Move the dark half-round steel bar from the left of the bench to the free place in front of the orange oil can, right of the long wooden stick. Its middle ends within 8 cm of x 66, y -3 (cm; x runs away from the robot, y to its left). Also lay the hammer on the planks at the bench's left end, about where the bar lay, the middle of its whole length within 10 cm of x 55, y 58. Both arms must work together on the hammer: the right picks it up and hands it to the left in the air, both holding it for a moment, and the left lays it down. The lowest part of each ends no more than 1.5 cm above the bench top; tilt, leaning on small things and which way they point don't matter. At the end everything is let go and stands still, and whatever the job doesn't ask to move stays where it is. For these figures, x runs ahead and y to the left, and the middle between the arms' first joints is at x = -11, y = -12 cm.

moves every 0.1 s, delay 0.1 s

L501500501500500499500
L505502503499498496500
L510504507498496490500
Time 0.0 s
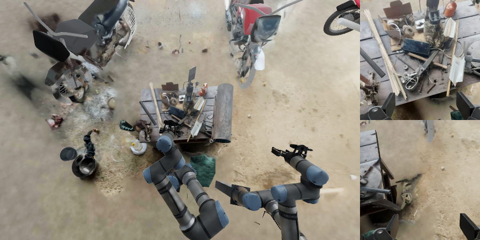C573 R668750279508587548598502481088 L490754311509588546598500482088

L516506511496494484500
L524506516494491477500
L530506520491488470500
L536505524488484464500
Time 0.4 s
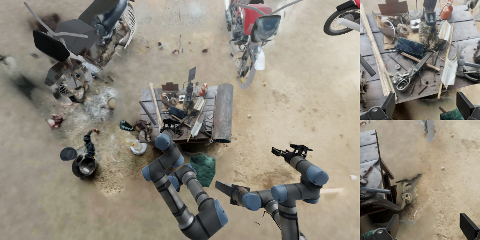C573 R668750279508587548598502481088 L492755313515588545599490486088

L541504528484481458500
L544501532480477453500
L546497536476474449500
L546492540471472446500
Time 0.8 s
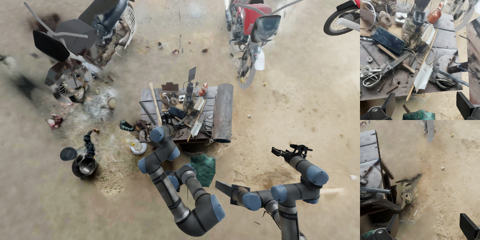C573 R668750279508587548598502481088 L502757320540583538589455505088

L543487545467470443500
L539482550462468441500
L533479556457467440500
L525476563453467439500
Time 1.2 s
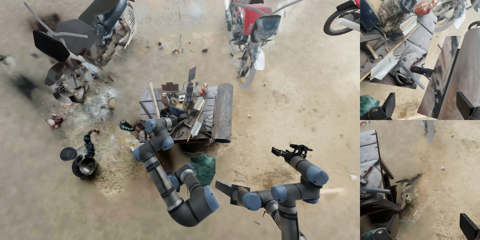C573 R668750279508587548598502481088 L513754330567567532555426539088

L516476569450467438500
L507477575447467438500
L497481581445468439500
L487486585444469440500
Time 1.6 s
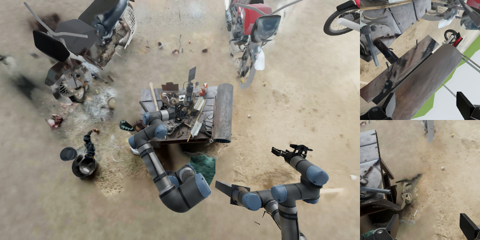C573 R668750279508587548598502481088 L518749346587538532500436577088

L478492588444471441500
L471500589445473443500
L465508588446475445500
L460516585449477447500
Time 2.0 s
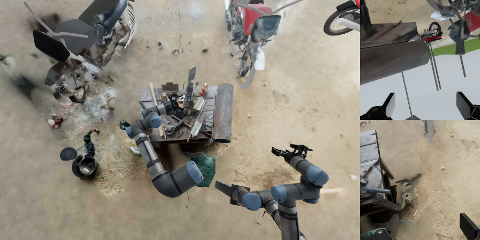C573 R668750279508587548598502481088 L515747364590514541462480590088

L458522581452479450500
L457528575456480454500
L459531567461482459500
L462532558466484464500
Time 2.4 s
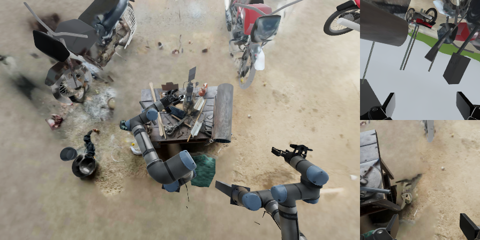C573 R668750279508587548598502481088 L504751386581495558449542575088

L467531548471487470500
L473527538477490476500
L480520527484493483500
L487513518490495489500
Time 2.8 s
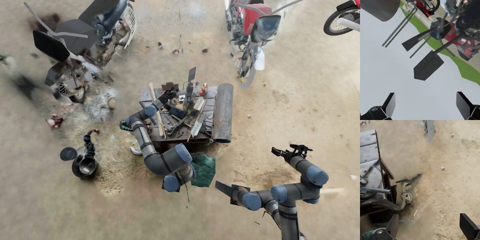C573 R668750279508587548598502481088 L496759398572490569457572555088

L492507510494497494500
L496504506497498497500
L498502503
L499501502
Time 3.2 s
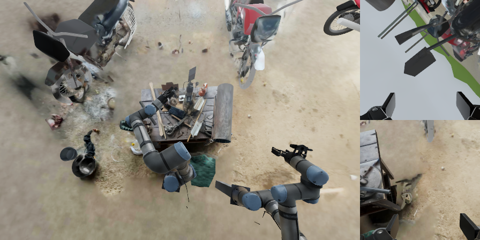C573 R668750279508587548598502481088 L494761401569490572461578548088

hold
L499500502499500499500
L495502505496499496500
L488504509491497491500
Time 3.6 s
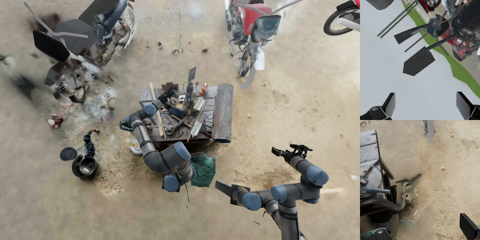C573 R668750279508587548598502481088 L493761401568490572461579548088

L480508514485494484500
L470513519479490478500
L460519523473487471500
L451526526468484465500
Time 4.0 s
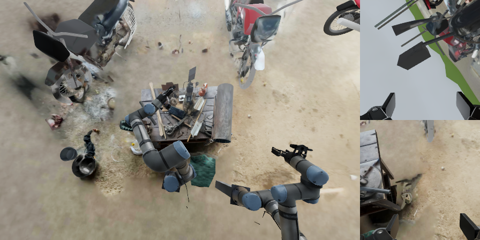C573 R668750279508587548598502481088 L491763403565491575467585540088

L442534528463481459500
L435542528459478454500
L428551526457475450500
L423560521455471447500
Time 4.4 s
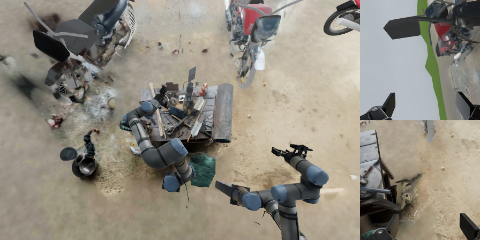C573 R668750279508587548598502481088 L477770411549497587496600506088

L420569514454468445500
L418577506453465443500
L419583496453461443500
L421587486454458443500
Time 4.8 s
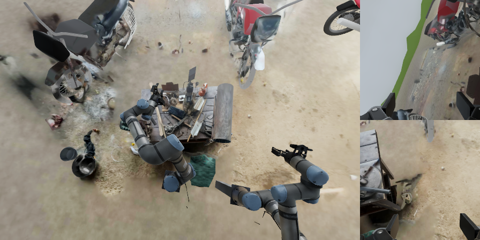C573 R668750279508587548598502481088 L458786415528515595543586474088

L424589475455456445500
L429589464456454448500
L434586454458453452500
L440581446460453456500
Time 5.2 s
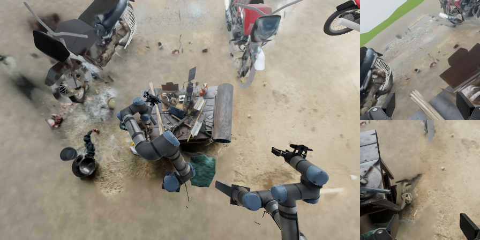C573 R668750279508587548598502481088 L440807411507543590585544472088

L447574440462453461500
L454566437465455465500
L461558436467457470500
L467549438470461475500
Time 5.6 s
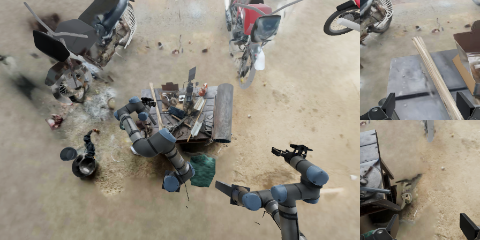C573 R668750279508587548598502481088 L426825397495569572600506500088

L473540443474465480500
L478531449478470484500
L483523459482476489500
L488516469487483492500
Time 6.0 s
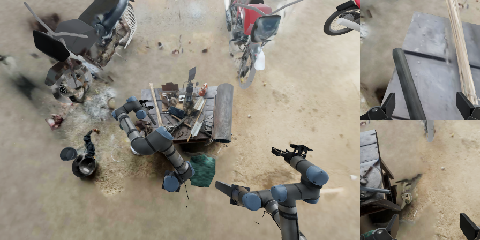C573 R668750279508587548598502481088 L420835385491584554596492528088

L492509480492489495500
L496505489496494497500
L497503494498496499500
L499501498
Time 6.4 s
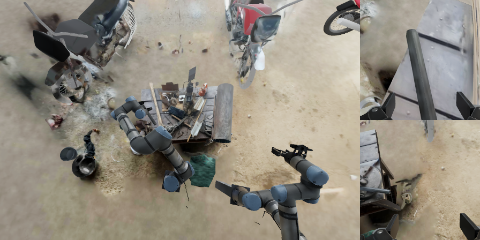C573 R668750279508587548598502481088 L417838378490590543590490542088

L499501499
hold
hold
hold
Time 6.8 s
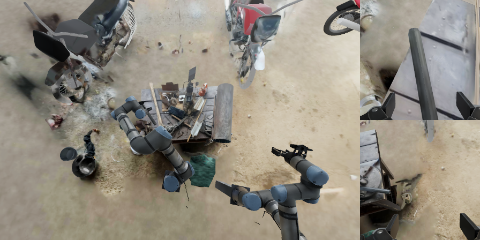C573 R668750279508587548598502481088 L417838377489590543590490543088

hold
L501506501499499498483
L502511501498497496483
L503516501498497495467
L503519501498497495467
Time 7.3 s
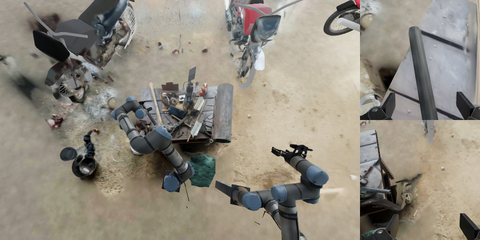C573 R668750279508587548598502481088 L417839377490590542589490544088

L504521501498497496476
L504521500499498497480
L503516500499499498493
L503515500
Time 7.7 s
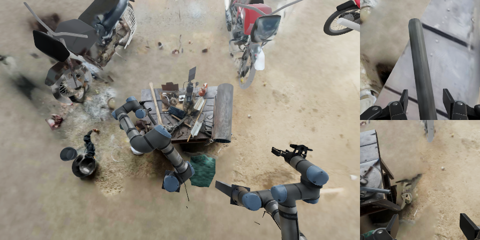C573 R668750279508587548598502481088 L418845378492591540588487547052

L503515500
L503512500
L503512500500499499500
L502511499
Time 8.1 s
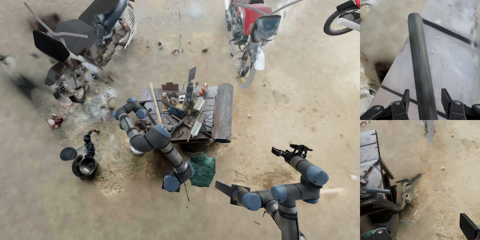C573 R668750279508587548598502481088 L418848378493591540587487547050

L502509499
L501506499
L501504500500500500460
L501502500500500500460
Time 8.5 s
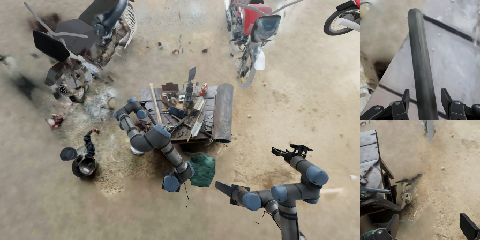C573 R668750279508587548598502481088 L419850377493591540587486548050

L501501500500500500460
hold
L500501500500500500464
L500501500500500500473
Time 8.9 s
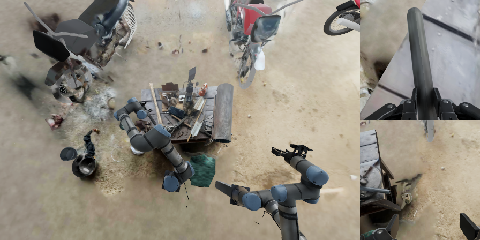C573 R668750279508587548598502481088 L419850377493591540587486548027

L500501500500500500473
L500501500500500500473
L500496500500501499490
L500492500
L500487500499503498490
L500482500499504497490
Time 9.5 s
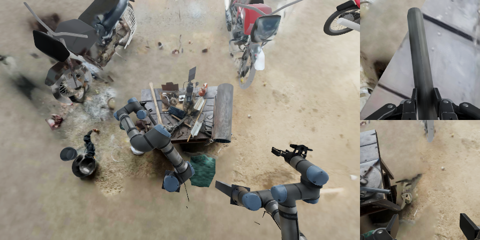C573 R668750279508587548598502481088 L419850377493592540587486548027

L500479501498507496490
L500479502498510495490
L500483502498508495490
L500488502499506497490
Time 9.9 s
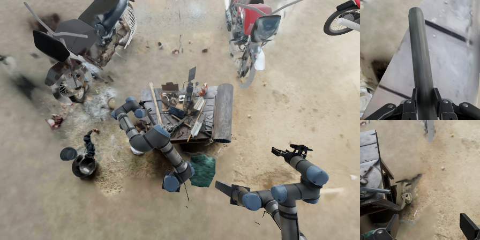C573 R668750279508587548598502481088 L419846377497592539588484544026

L499492501499504498490
L499496501
L499497501
L499498501
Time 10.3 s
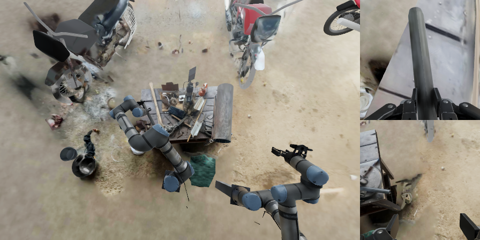C573 R668750279508587548598502481088 L419844378502593537590482540026

L499498501
hold
hold
hold
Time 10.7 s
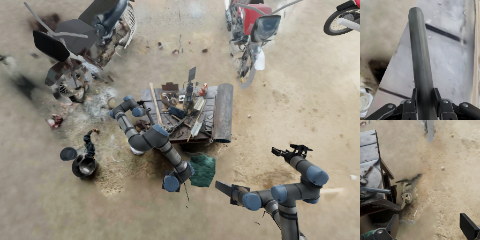C573 R668750279508587548598502481088 L419844378502593537590482539026

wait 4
L521486507502505499490
L575450521505519498490
L651400530510539497490
L641405527510536498490
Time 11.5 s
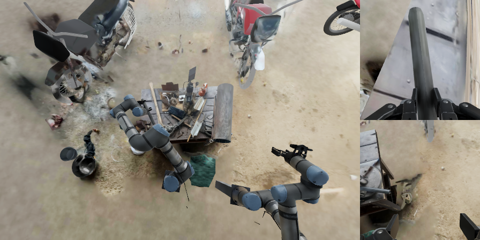C573 R668750279508587548598502481088 L425840380505592538592481534026

L613423519508529498490
L654398507511539497490
L621421502509530498490
L597436499507524498490
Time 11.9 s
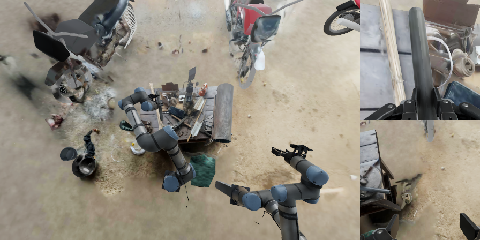C573 R668750279508587548598502481088 L458818386519589542597477504026

L638410484510534497490
L609429484508527497490
L588442486507521498490
L610426472509527497490
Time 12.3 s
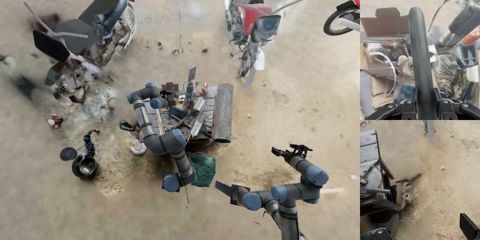C573 R668750279508587548598502481088 L487800384531585542595476478026

L584444477507521498490
L587441472507522497490
L562458479505515498490
L541472485504510499490
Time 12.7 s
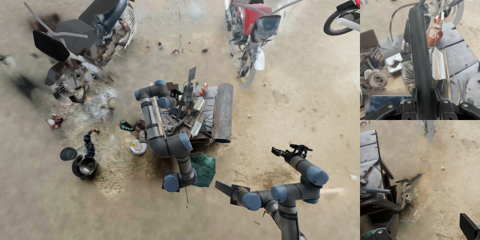C573 R668750279508587548598502481088 L509785379541582540588476460026

L523483491502506499490
L512491495501503500490
L506495497
L503496498
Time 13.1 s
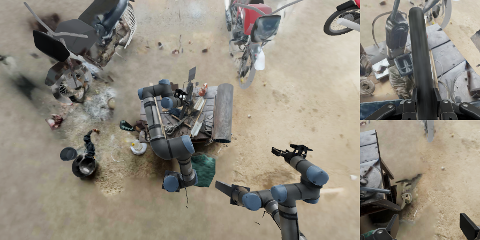C573 R668750279508587548598502481088 L516781376544581539585476454026

L502497499
L501497499
L501498499
L501498499
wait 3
L510509506501502500490
L537538521502509502490
L575579537504517503490
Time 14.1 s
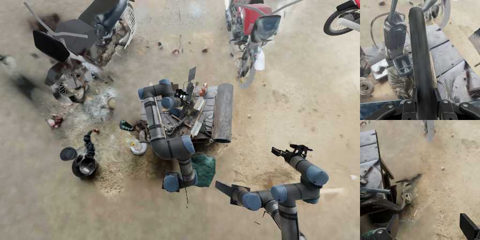C573 R668750279508587548598502481088 L517780376544581539585476453026

L570576534503516503490
L603608538504523504490
L582585527503518503490
L607609524504522504490
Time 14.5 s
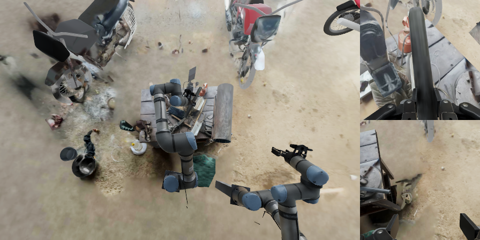C573 R668750279508587548598502481088 L535798384547581535578480441026

L583585515503516503490
L596597509504518503490
L571573504503513502490
L564565501503512502490
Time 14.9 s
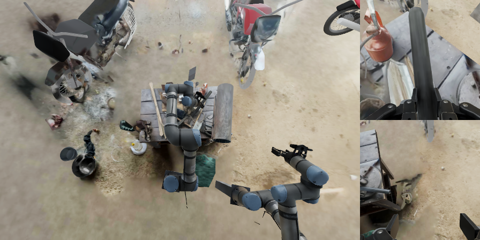C573 R668750279508587548598502481088 L557820389550581530568484429026

L543545500502508501490
L527529500501505501490
L515518500500503501490
L507510500
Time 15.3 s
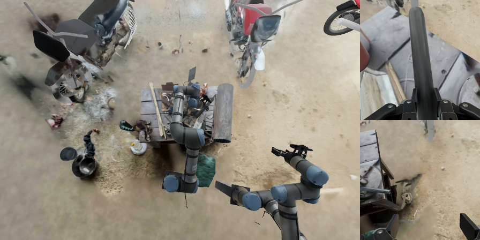C573 R668750279508587548598502481088 L569832389551581527563486423026

L503506500
L502504500
L501503500
L500503500
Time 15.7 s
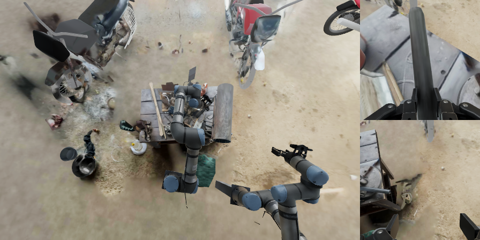C573 R668750279508587548598502481088 L570833389551582527562486423026

L500502500
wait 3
L500506501497496500490
L501511501495493501490
L501516501492489502490
L502519501491487502490
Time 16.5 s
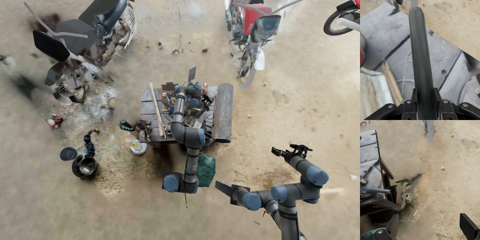C573 R668750279508587548598502481088 L570835389550582526564485425026

L502520502490487502490
L502520502490487502490
L501521502491488502490
L501521502491488501490
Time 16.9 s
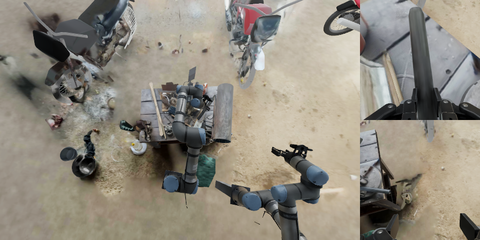C573 R668750279508587548598502481088 L571840389546585525572480433026

L501520502492490501490
L501519502493491501490
L500516502495493501490
L500514502496494500490
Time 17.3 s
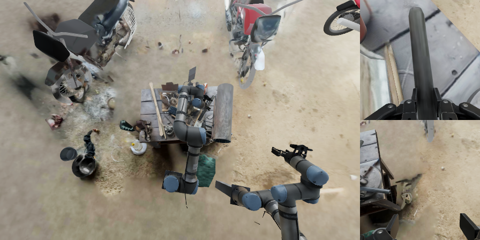C573 R668750279508587548598502481088 L571845390543587523578477441026

L500510501497496500516
L500507501498497500516
L500503500499498500516
L500501500500499500516
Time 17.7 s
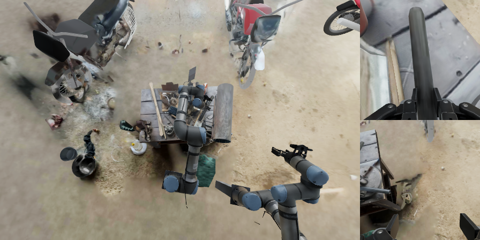C573 R668750279508587548598502481088 L571847390542588522580476445028

L500499500500500500511
hold
L499494498500495497500
L499491497501491494500
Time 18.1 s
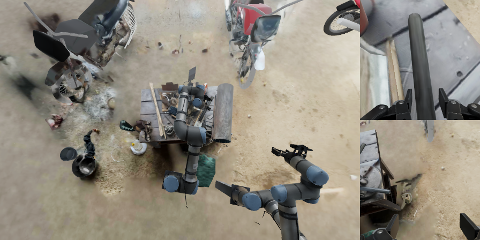C573 R668750279508587548598502481088 L571847390542588522580475445042

L498486494502486491500
L497483493503483489500
L496482490504481488506
L496482489504480488506
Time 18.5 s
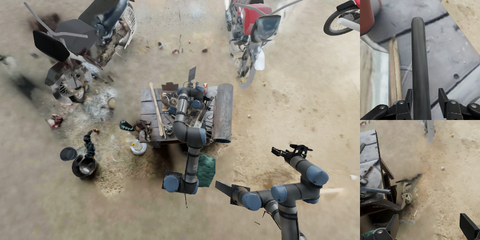C573 R668750279508587548598502481088 L571845390545586526583472452042

L495483487504480488510
L495483486505480488510
L496487489504484491505
L497491492503489494500
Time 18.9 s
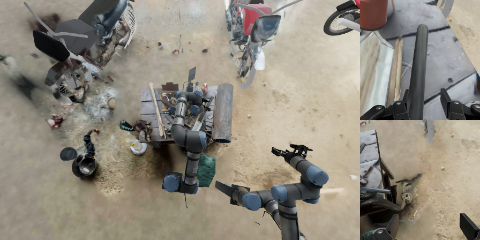C573 R668750279508587548598502481088 L570841387548579538587464466049

L498495495502494496500
L498497498501497498500
L499498499
L499498500
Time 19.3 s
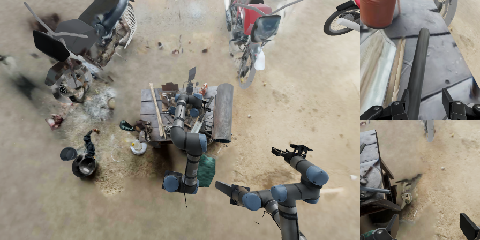C573 R668750279508587548598502481088 L569840385548577543588461471052

hold
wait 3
L490495494497497499500
L468484477490488497500
L437469451479477494500
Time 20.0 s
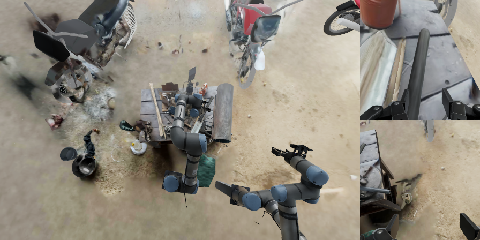C573 R668750279508587548598502481088 L569839385548576543588460473052

L410454418468463491500
L422460427472468492500
L413454402466460490500
L438467424475470492500
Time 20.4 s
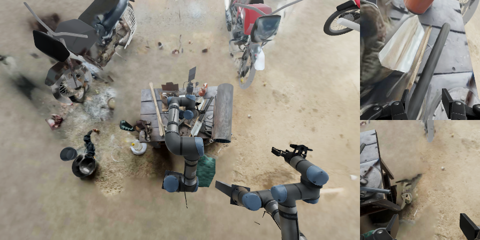C573 R668750279508587548598502481088 L551830371543582537588452502052

L434462403470463490500
L437461389468459489500
L452469408473466491500
L459471408474467492500
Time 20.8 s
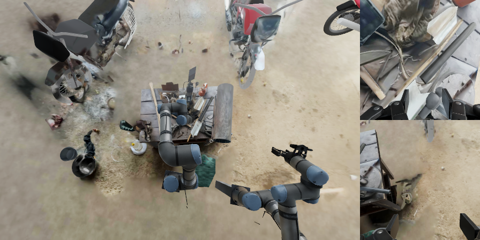C573 R668750279508587548598502481088 L535821348540587529578451540052

L472478426479474493500
L481485447485481495500
L489491466491488497500
L494496481495493499500
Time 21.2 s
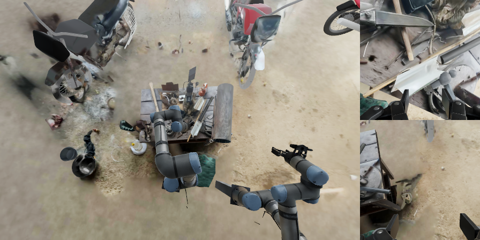C573 R668750279508587548598502481088 L527815330539589523562456565052

L498498491497497499500
L499499495
L499500498
hold
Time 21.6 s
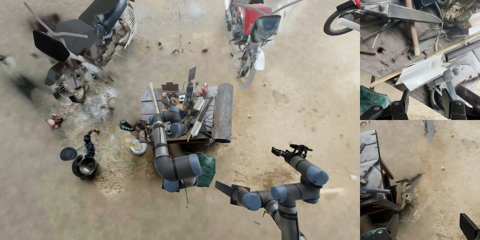C573 R668750279508587548598502481088 L526814327539589521559458568052

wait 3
R497502504500499500500
R489508516499494501500
R477518533498488502500
R461531553496480503500
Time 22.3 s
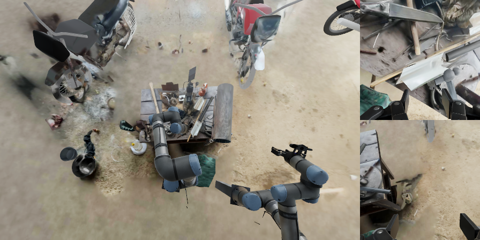C573 R668750280507587548598502482088 L526814326540589521559458569052

R445546572495472504500
R431561587495464506500
R443552571497470505500
R434564575497466506500
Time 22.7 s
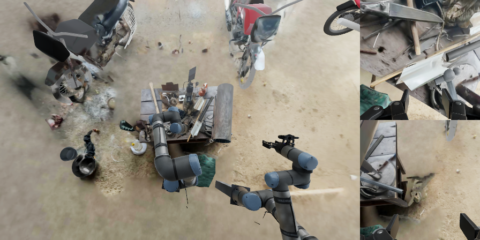C573 R658758293497589546600504499088 L526814326540589521559458569052

R426576577499462508500
R439563561499469506500
R429577564501464508500
R423589561502460510500
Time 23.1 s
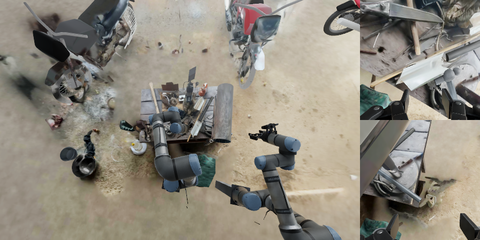C573 R640776313477589540595510531088 L526814326540589521559458569052

R438574547502468508500
R431586545504464510500
R429593538506463512500
R425602533508460514500
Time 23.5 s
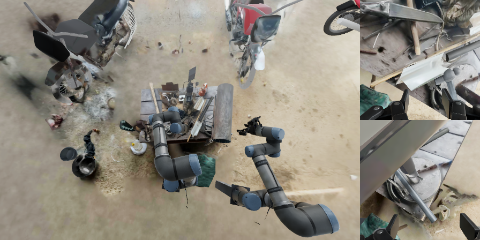C573 R623795326460586532580516557088 L526814327540589521559458569052

R441582522507468512500
R444582514508469512500
R449578507508472512500
R452575502508473512500
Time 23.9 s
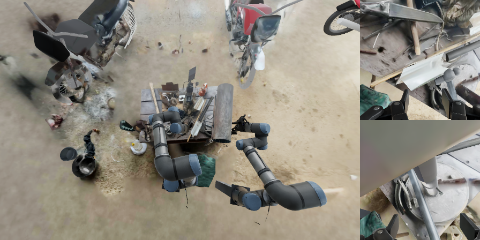C573 R609814333445580524561519577088 L526814327540589521559458569052

R458566498508476511500
R469551496506482509500
R480534496504488506500
R488520497503493504500
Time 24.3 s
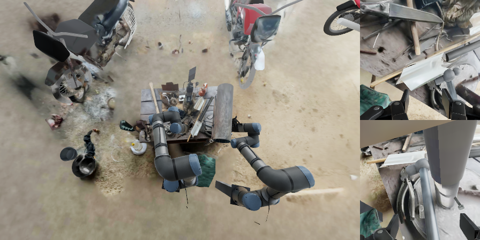C573 R597832333433573515540518590088 L526814327540589521559458569052

R494511498501497502500
R497505499
R498503499
R499502499
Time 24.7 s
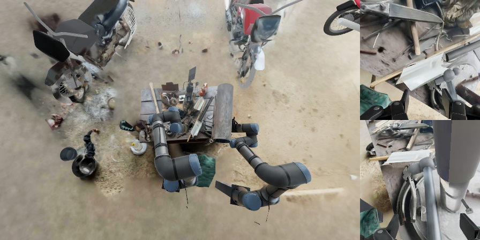C573 R595835333431571513536518592088 L526814327540589521559458569052

hold
hold
R497505501504500502477
R495510502508500504477
R493514504512499506460
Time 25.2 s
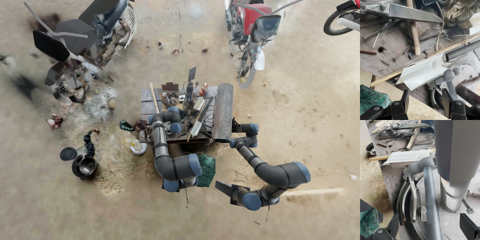C573 R595836332430571513536518592088 L526814327540589521559458569052

R492516504514499507460
R492518504514499507463
R492519504514499507472
R493519503512499506486
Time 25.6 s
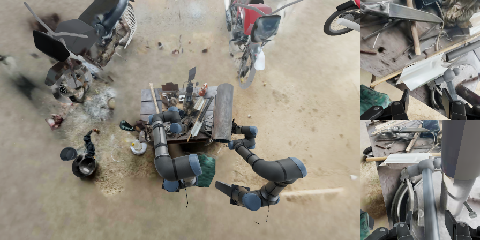C573 R593840334426565521534509593049 L525814327540589521559458569052

R494518503511499505489
R495516502508499504500
R496514502507500503500
R498510501505500502464
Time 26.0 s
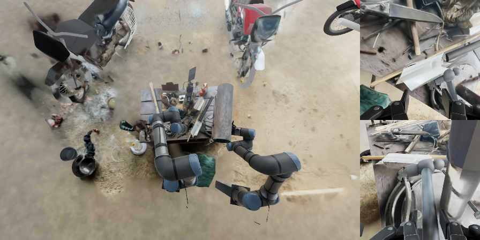C573 R592844334423559526533502594036 L526814327540589521559458569052

R499507501503500502464
R499504501502500501464
R500502500
R500501500500500500477
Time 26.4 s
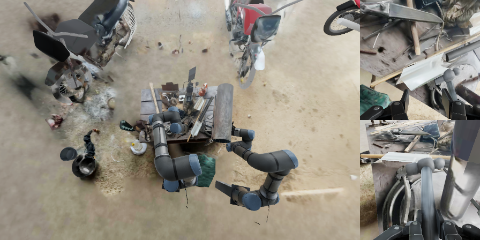C573 R591846334422557528533499594024 L525814327540589521559458569052

R500501500500500500476
R501498499505503498476
R501494497510506497490
R501490494515510495490
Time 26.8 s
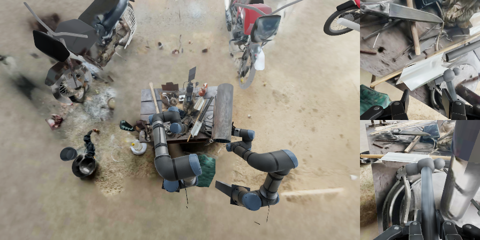C573 R591846334423557529534498594024 L526814327540589521559458569052

R501487492518512494490
R501483490520513493490
R501481488521513493490
R501480487521513492490
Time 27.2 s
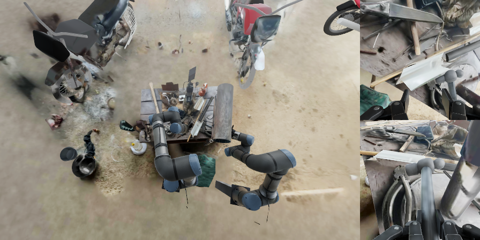C573 R591844332429556543541484590024 L526814327540589521559458569052

R500480486521512492490
R500479485521512491490
R500479485520512491490
R501480484519512491490
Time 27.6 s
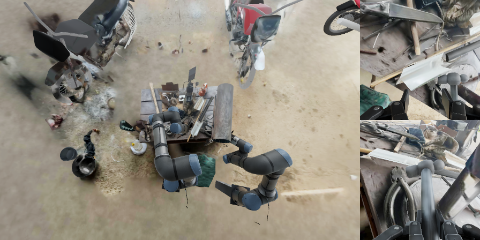C573 R591840329438552559548466581024 L526814327540589521559458569052

R501480484519511491490
R501480484518511490490
R501480484518511490490
R501482483517511489490
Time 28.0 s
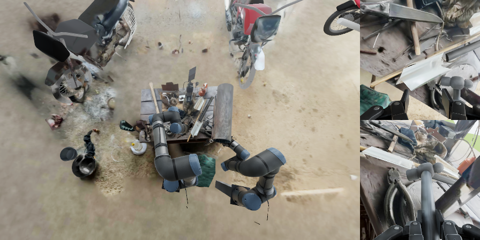C573 R591836325448546572552450569024 L526814327540589521559458569052

R501482483516511489490
R501482483515510488490
R501482483515510488490
R501486487511508491490
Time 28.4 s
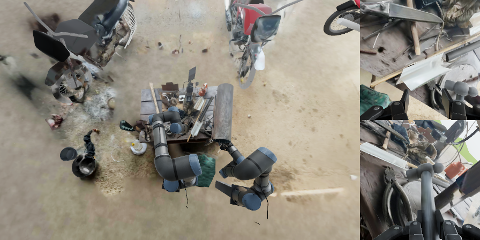C573 R591832321459540582552437557024 L525814327540589521559458569052

R501490491508505494490
R501494495505503497490
R501497498503502499490
R501498499
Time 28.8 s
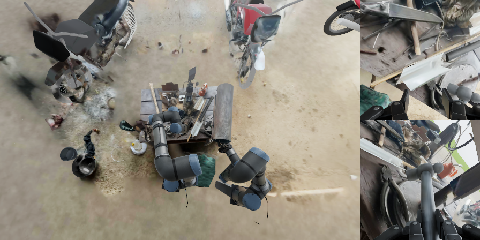C573 R591830318466536587551430550023 L525814327540589521559458569052

hold
hold
hold
hold
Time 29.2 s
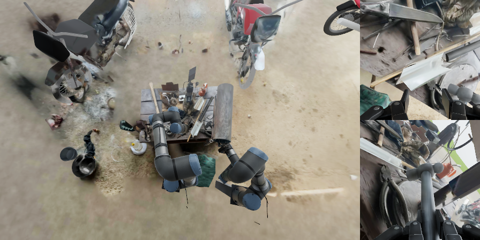C573 R592829318466535587551429548023 L526814327540589521559458569052

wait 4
R484499503500498504490
R444495508499493514490
R394489512498486527490
R350482509495480537490
R371484506496482532490
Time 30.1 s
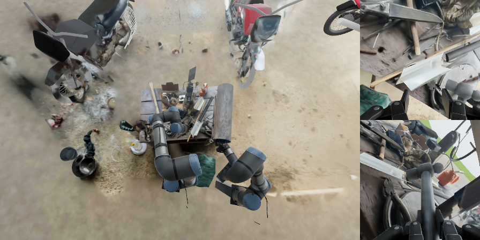C573 R580828320459531586556435551023 L526814327540589521559458569052

R366480499494481533490
R391482494494483526490
R421487494496488519490
R449492495497492512490
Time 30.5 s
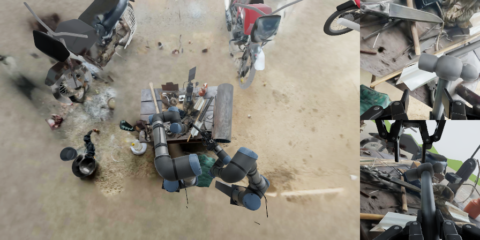C573 R552824321441522578563452561023 L526814327540589521559458569052

R472496497498495506490
R486498498499497503490
R493499499
R496500500
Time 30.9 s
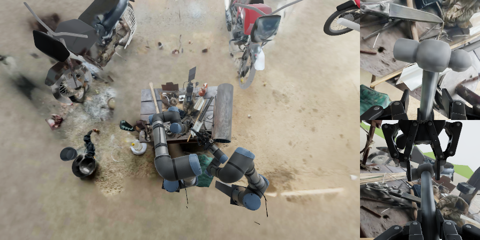C573 R540822320434517573563460567023 L526814327540589521559458569052

R498500500
hold
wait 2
R499498498499501496490
R499494496497501492490
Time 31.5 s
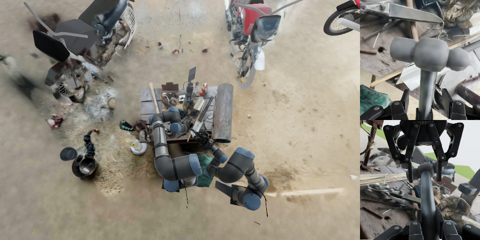C573 R539822319433517572562460567023 L526814327540589521559458569052

R497489495497501491490
R496485494497501491490
R495483494498501493490
R494482494499500494490
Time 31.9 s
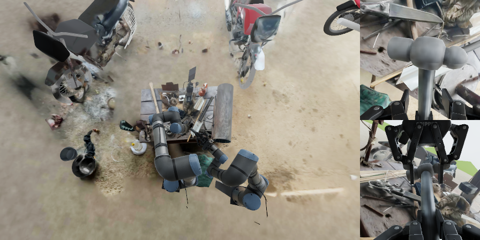C573 R538820318435523572560458568023 L526814327540589521559458569052

R495486495499500496490
R496490497
R498494498
R499497499
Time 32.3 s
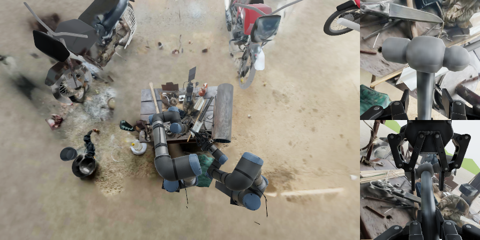C573 R537817317436527572558456568023 L526814327540589521559458569052

R500498499
hold
L500500500500500501460
L500500500500500501460
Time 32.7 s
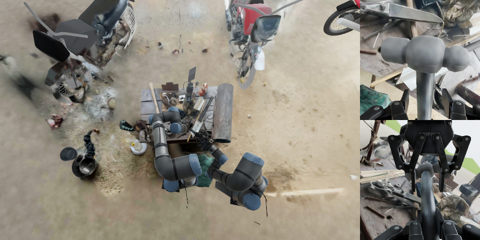C573 R537816317436527572558456568023 L526814327540589521559458569052

L500500500500500501460
hold
L500500500501500500462
L500500500501500500476
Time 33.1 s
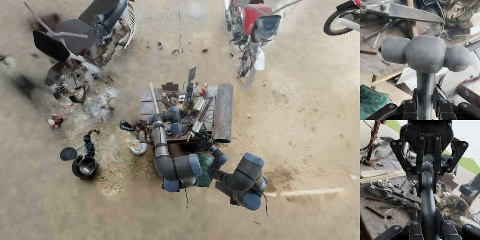C573 R537816317436527572558456568023 L526814326539590521559458569024

L500500500501500500477
L500500500500500500477
hold
hold
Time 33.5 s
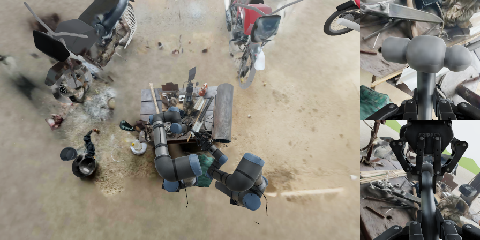C573 R537816317436527572558456568023 L526814326539590521560458569023

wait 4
R499500500500500500529
R499500500500500500529
R499499500500500500529
R499499499500500500529
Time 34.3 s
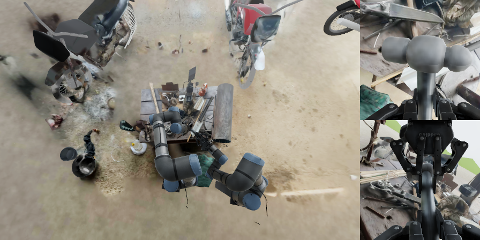C573 R537816317436527572558456568028 L526814326539590521560458569023

R498496498500500500520
R497493496500500500506
R496489493
R495486490
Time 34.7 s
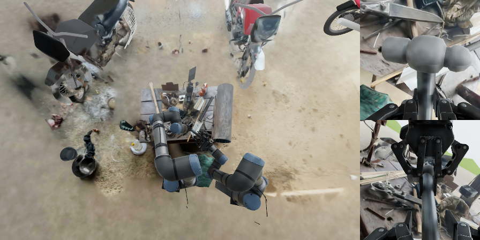C573 R536815317436527572558456568052 L526814326539590521559458569023

R495484489
R494482488
R494482488
R494481488
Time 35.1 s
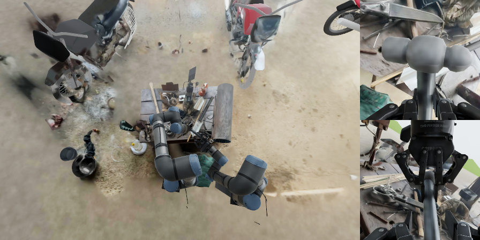C573 R535812314436527572558456568052 L526814326539590521559458569023

R495486490
R497491493
R498495496
R500498498
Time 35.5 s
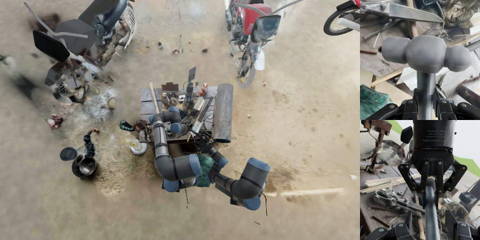C573 R534807311436527572558456568052 L526814326539590521559458569023

hold
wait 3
L497499504500498499490
L490499514498494498490
L479498529495487496490
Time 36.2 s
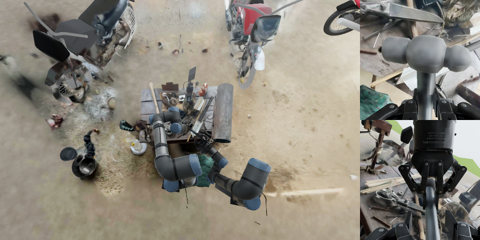C573 R534807311436527572558456568052 L525814327539590521559458569023

L464498547492478493490
L446498564489469490490
L428500578485461487490
L409503588483454485490
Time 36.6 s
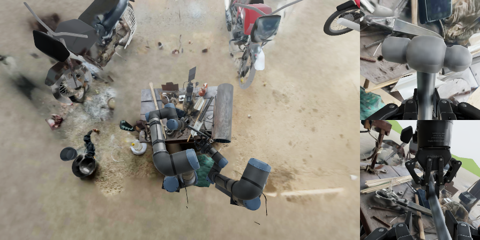C573 R534807311436527572558456568052 L520814334540589522549459577023

L425504570486463488490
L411508571484458486490
L398513570483454484490
L416511555486463487490
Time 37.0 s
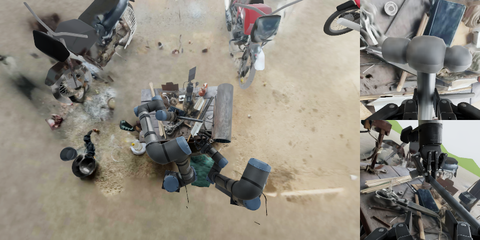C573 R534807311436527572558456568052 L498814355542587525510468594023

L400516556484458484490
L386521553483454482490
L407519541486463485490
L393524539485458483490
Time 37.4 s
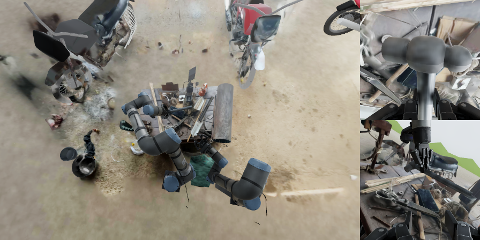C573 R534807311436527572558456568052 L474818369543586529473482595023

L386528532484456481490
L375533527483452480490
L400527519487462484490
L402529512487463483490
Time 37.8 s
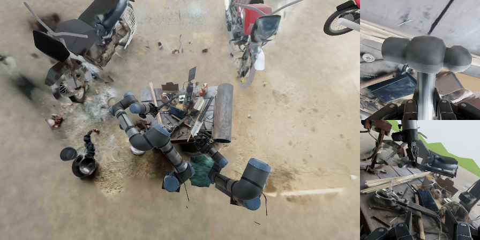C573 R534807311436527572558456568052 L447824377544583534440500580023

L408528506488465484490
L412528501489467484490
L422526498490470485490
L440521497492477489490
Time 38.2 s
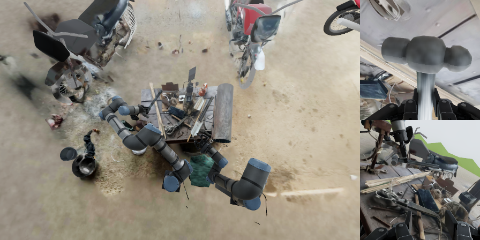C573 R534807311436527572558456568052 L425830379544581539420516558023

L461514497495485492490
L477509498497491495490
L489505499499495497490
L495503500
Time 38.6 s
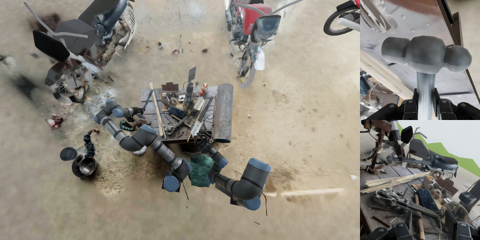C573 R534807311436527572558456568052 L413834378544580541414525544023

L498502500
L499502500
L499502500
hold
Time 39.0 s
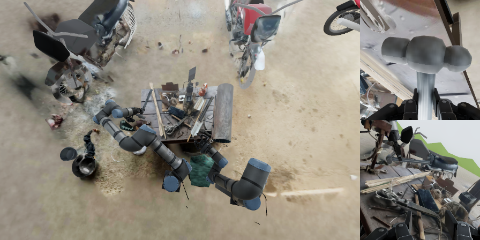C573 R534807311436527572558456568052 L412835378544579542413526543023

hold
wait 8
L503504501497496501490
L506509501494492502490
L509514502491488503490
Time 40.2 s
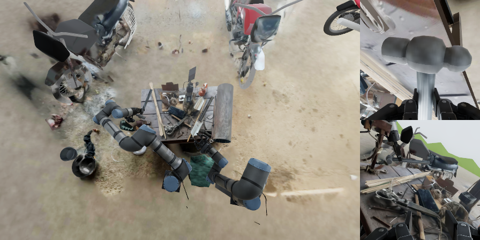C573 R534807311436527572558456568052 L412835378544579542413527542023

L511516502490485503490
L512518502489484503490
L512519502488483502490
L511519502488483502490
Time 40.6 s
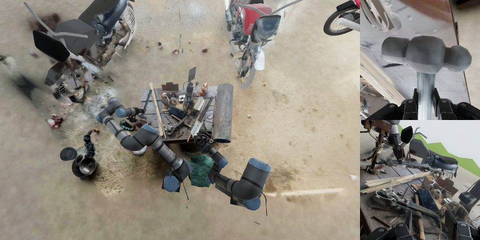C573 R534807311436527572558456568052 L414839378539583540409528531023

L510519502488483502490
L509519502489484501490
L508519502489485501490
L506517502491487500490
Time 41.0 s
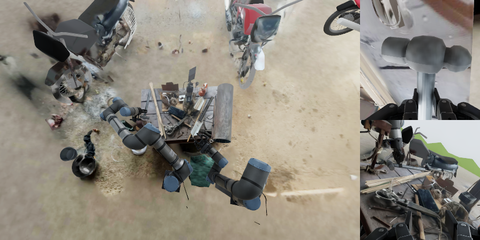C573 R534807311436527572558456568052 L417845379532588536405529513023

L505515501492489500490
L503512501494492500514
L502509500496495500511
L501504500498498500511
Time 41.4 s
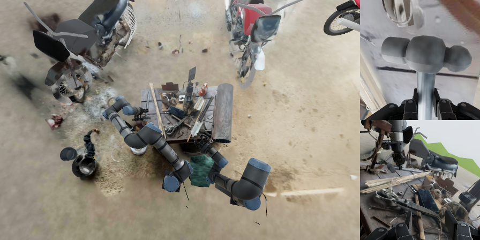C573 R534807311436527572558456568052 L418848379529590533404530502023

L501501500499499500511
L500500500500500500507
L501499500
L500495499
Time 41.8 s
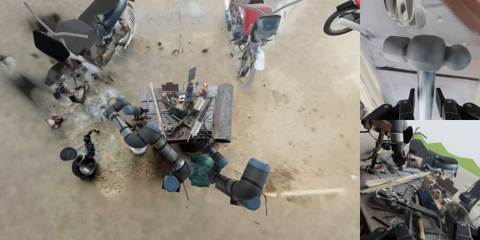C573 R534807311436527572558456568052 L418849379528590532405530500034

L499491499
L499486498
L497481498
L497478497
L497477497
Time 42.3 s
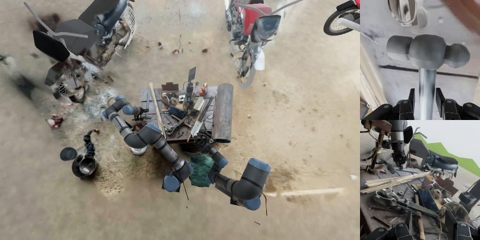C573 R534807311436527572558456568052 L418846379529590532405530500034

L497476497500500501505
L497476497500500501505
L497476497500500501512
L497476497500500501512
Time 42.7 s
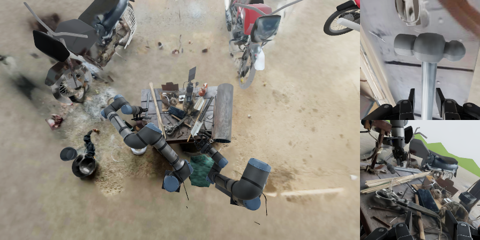C573 R534807311436527572558456568052 L418841378528590532405530500036

L497476497500500501514
L497476497500500500514
L497476497500500500514
L497476497500500500514
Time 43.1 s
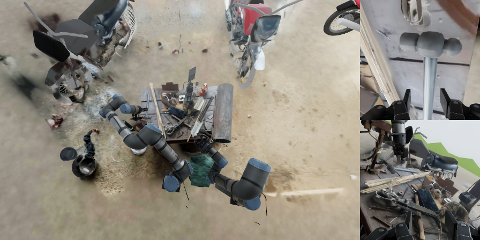C573 R534807311436527572558456568052 L417836378528590532405530500049

L497481497500500500508
L498487498500500501507
L499492499
L499495499
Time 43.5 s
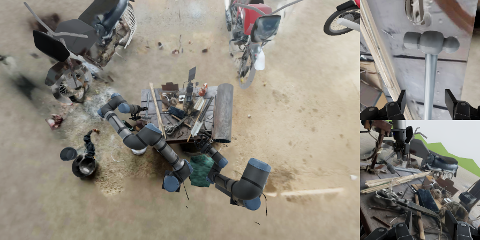C573 R534807311436527572558456568052 L416832377528590532405530500060

L499497499
L500497500
L500498500
L500498500
L500498500
L500498500
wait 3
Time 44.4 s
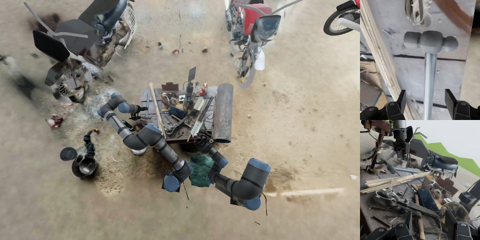C573 R534807311436527572558456568052 L416831377528591532404529500060

hold
hold
hold
hold
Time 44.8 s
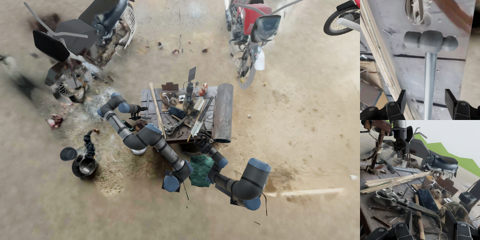C573 R534807311436527572558456568052 L416830377527591532404529500060

hold
hold
hold
hold
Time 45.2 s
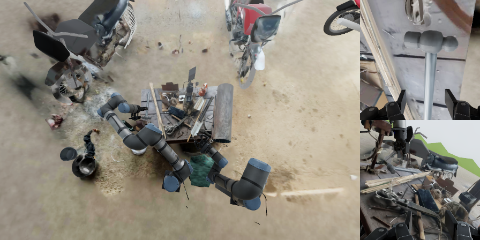C573 R534807311436527572558456568052 L416830377527591532404529500060

hold
hold
hold
hold
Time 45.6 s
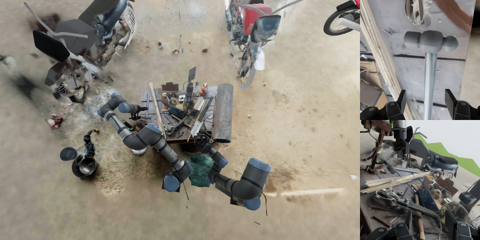C573 R534807311436527572558456568052 L416830377527591532404529500060

done
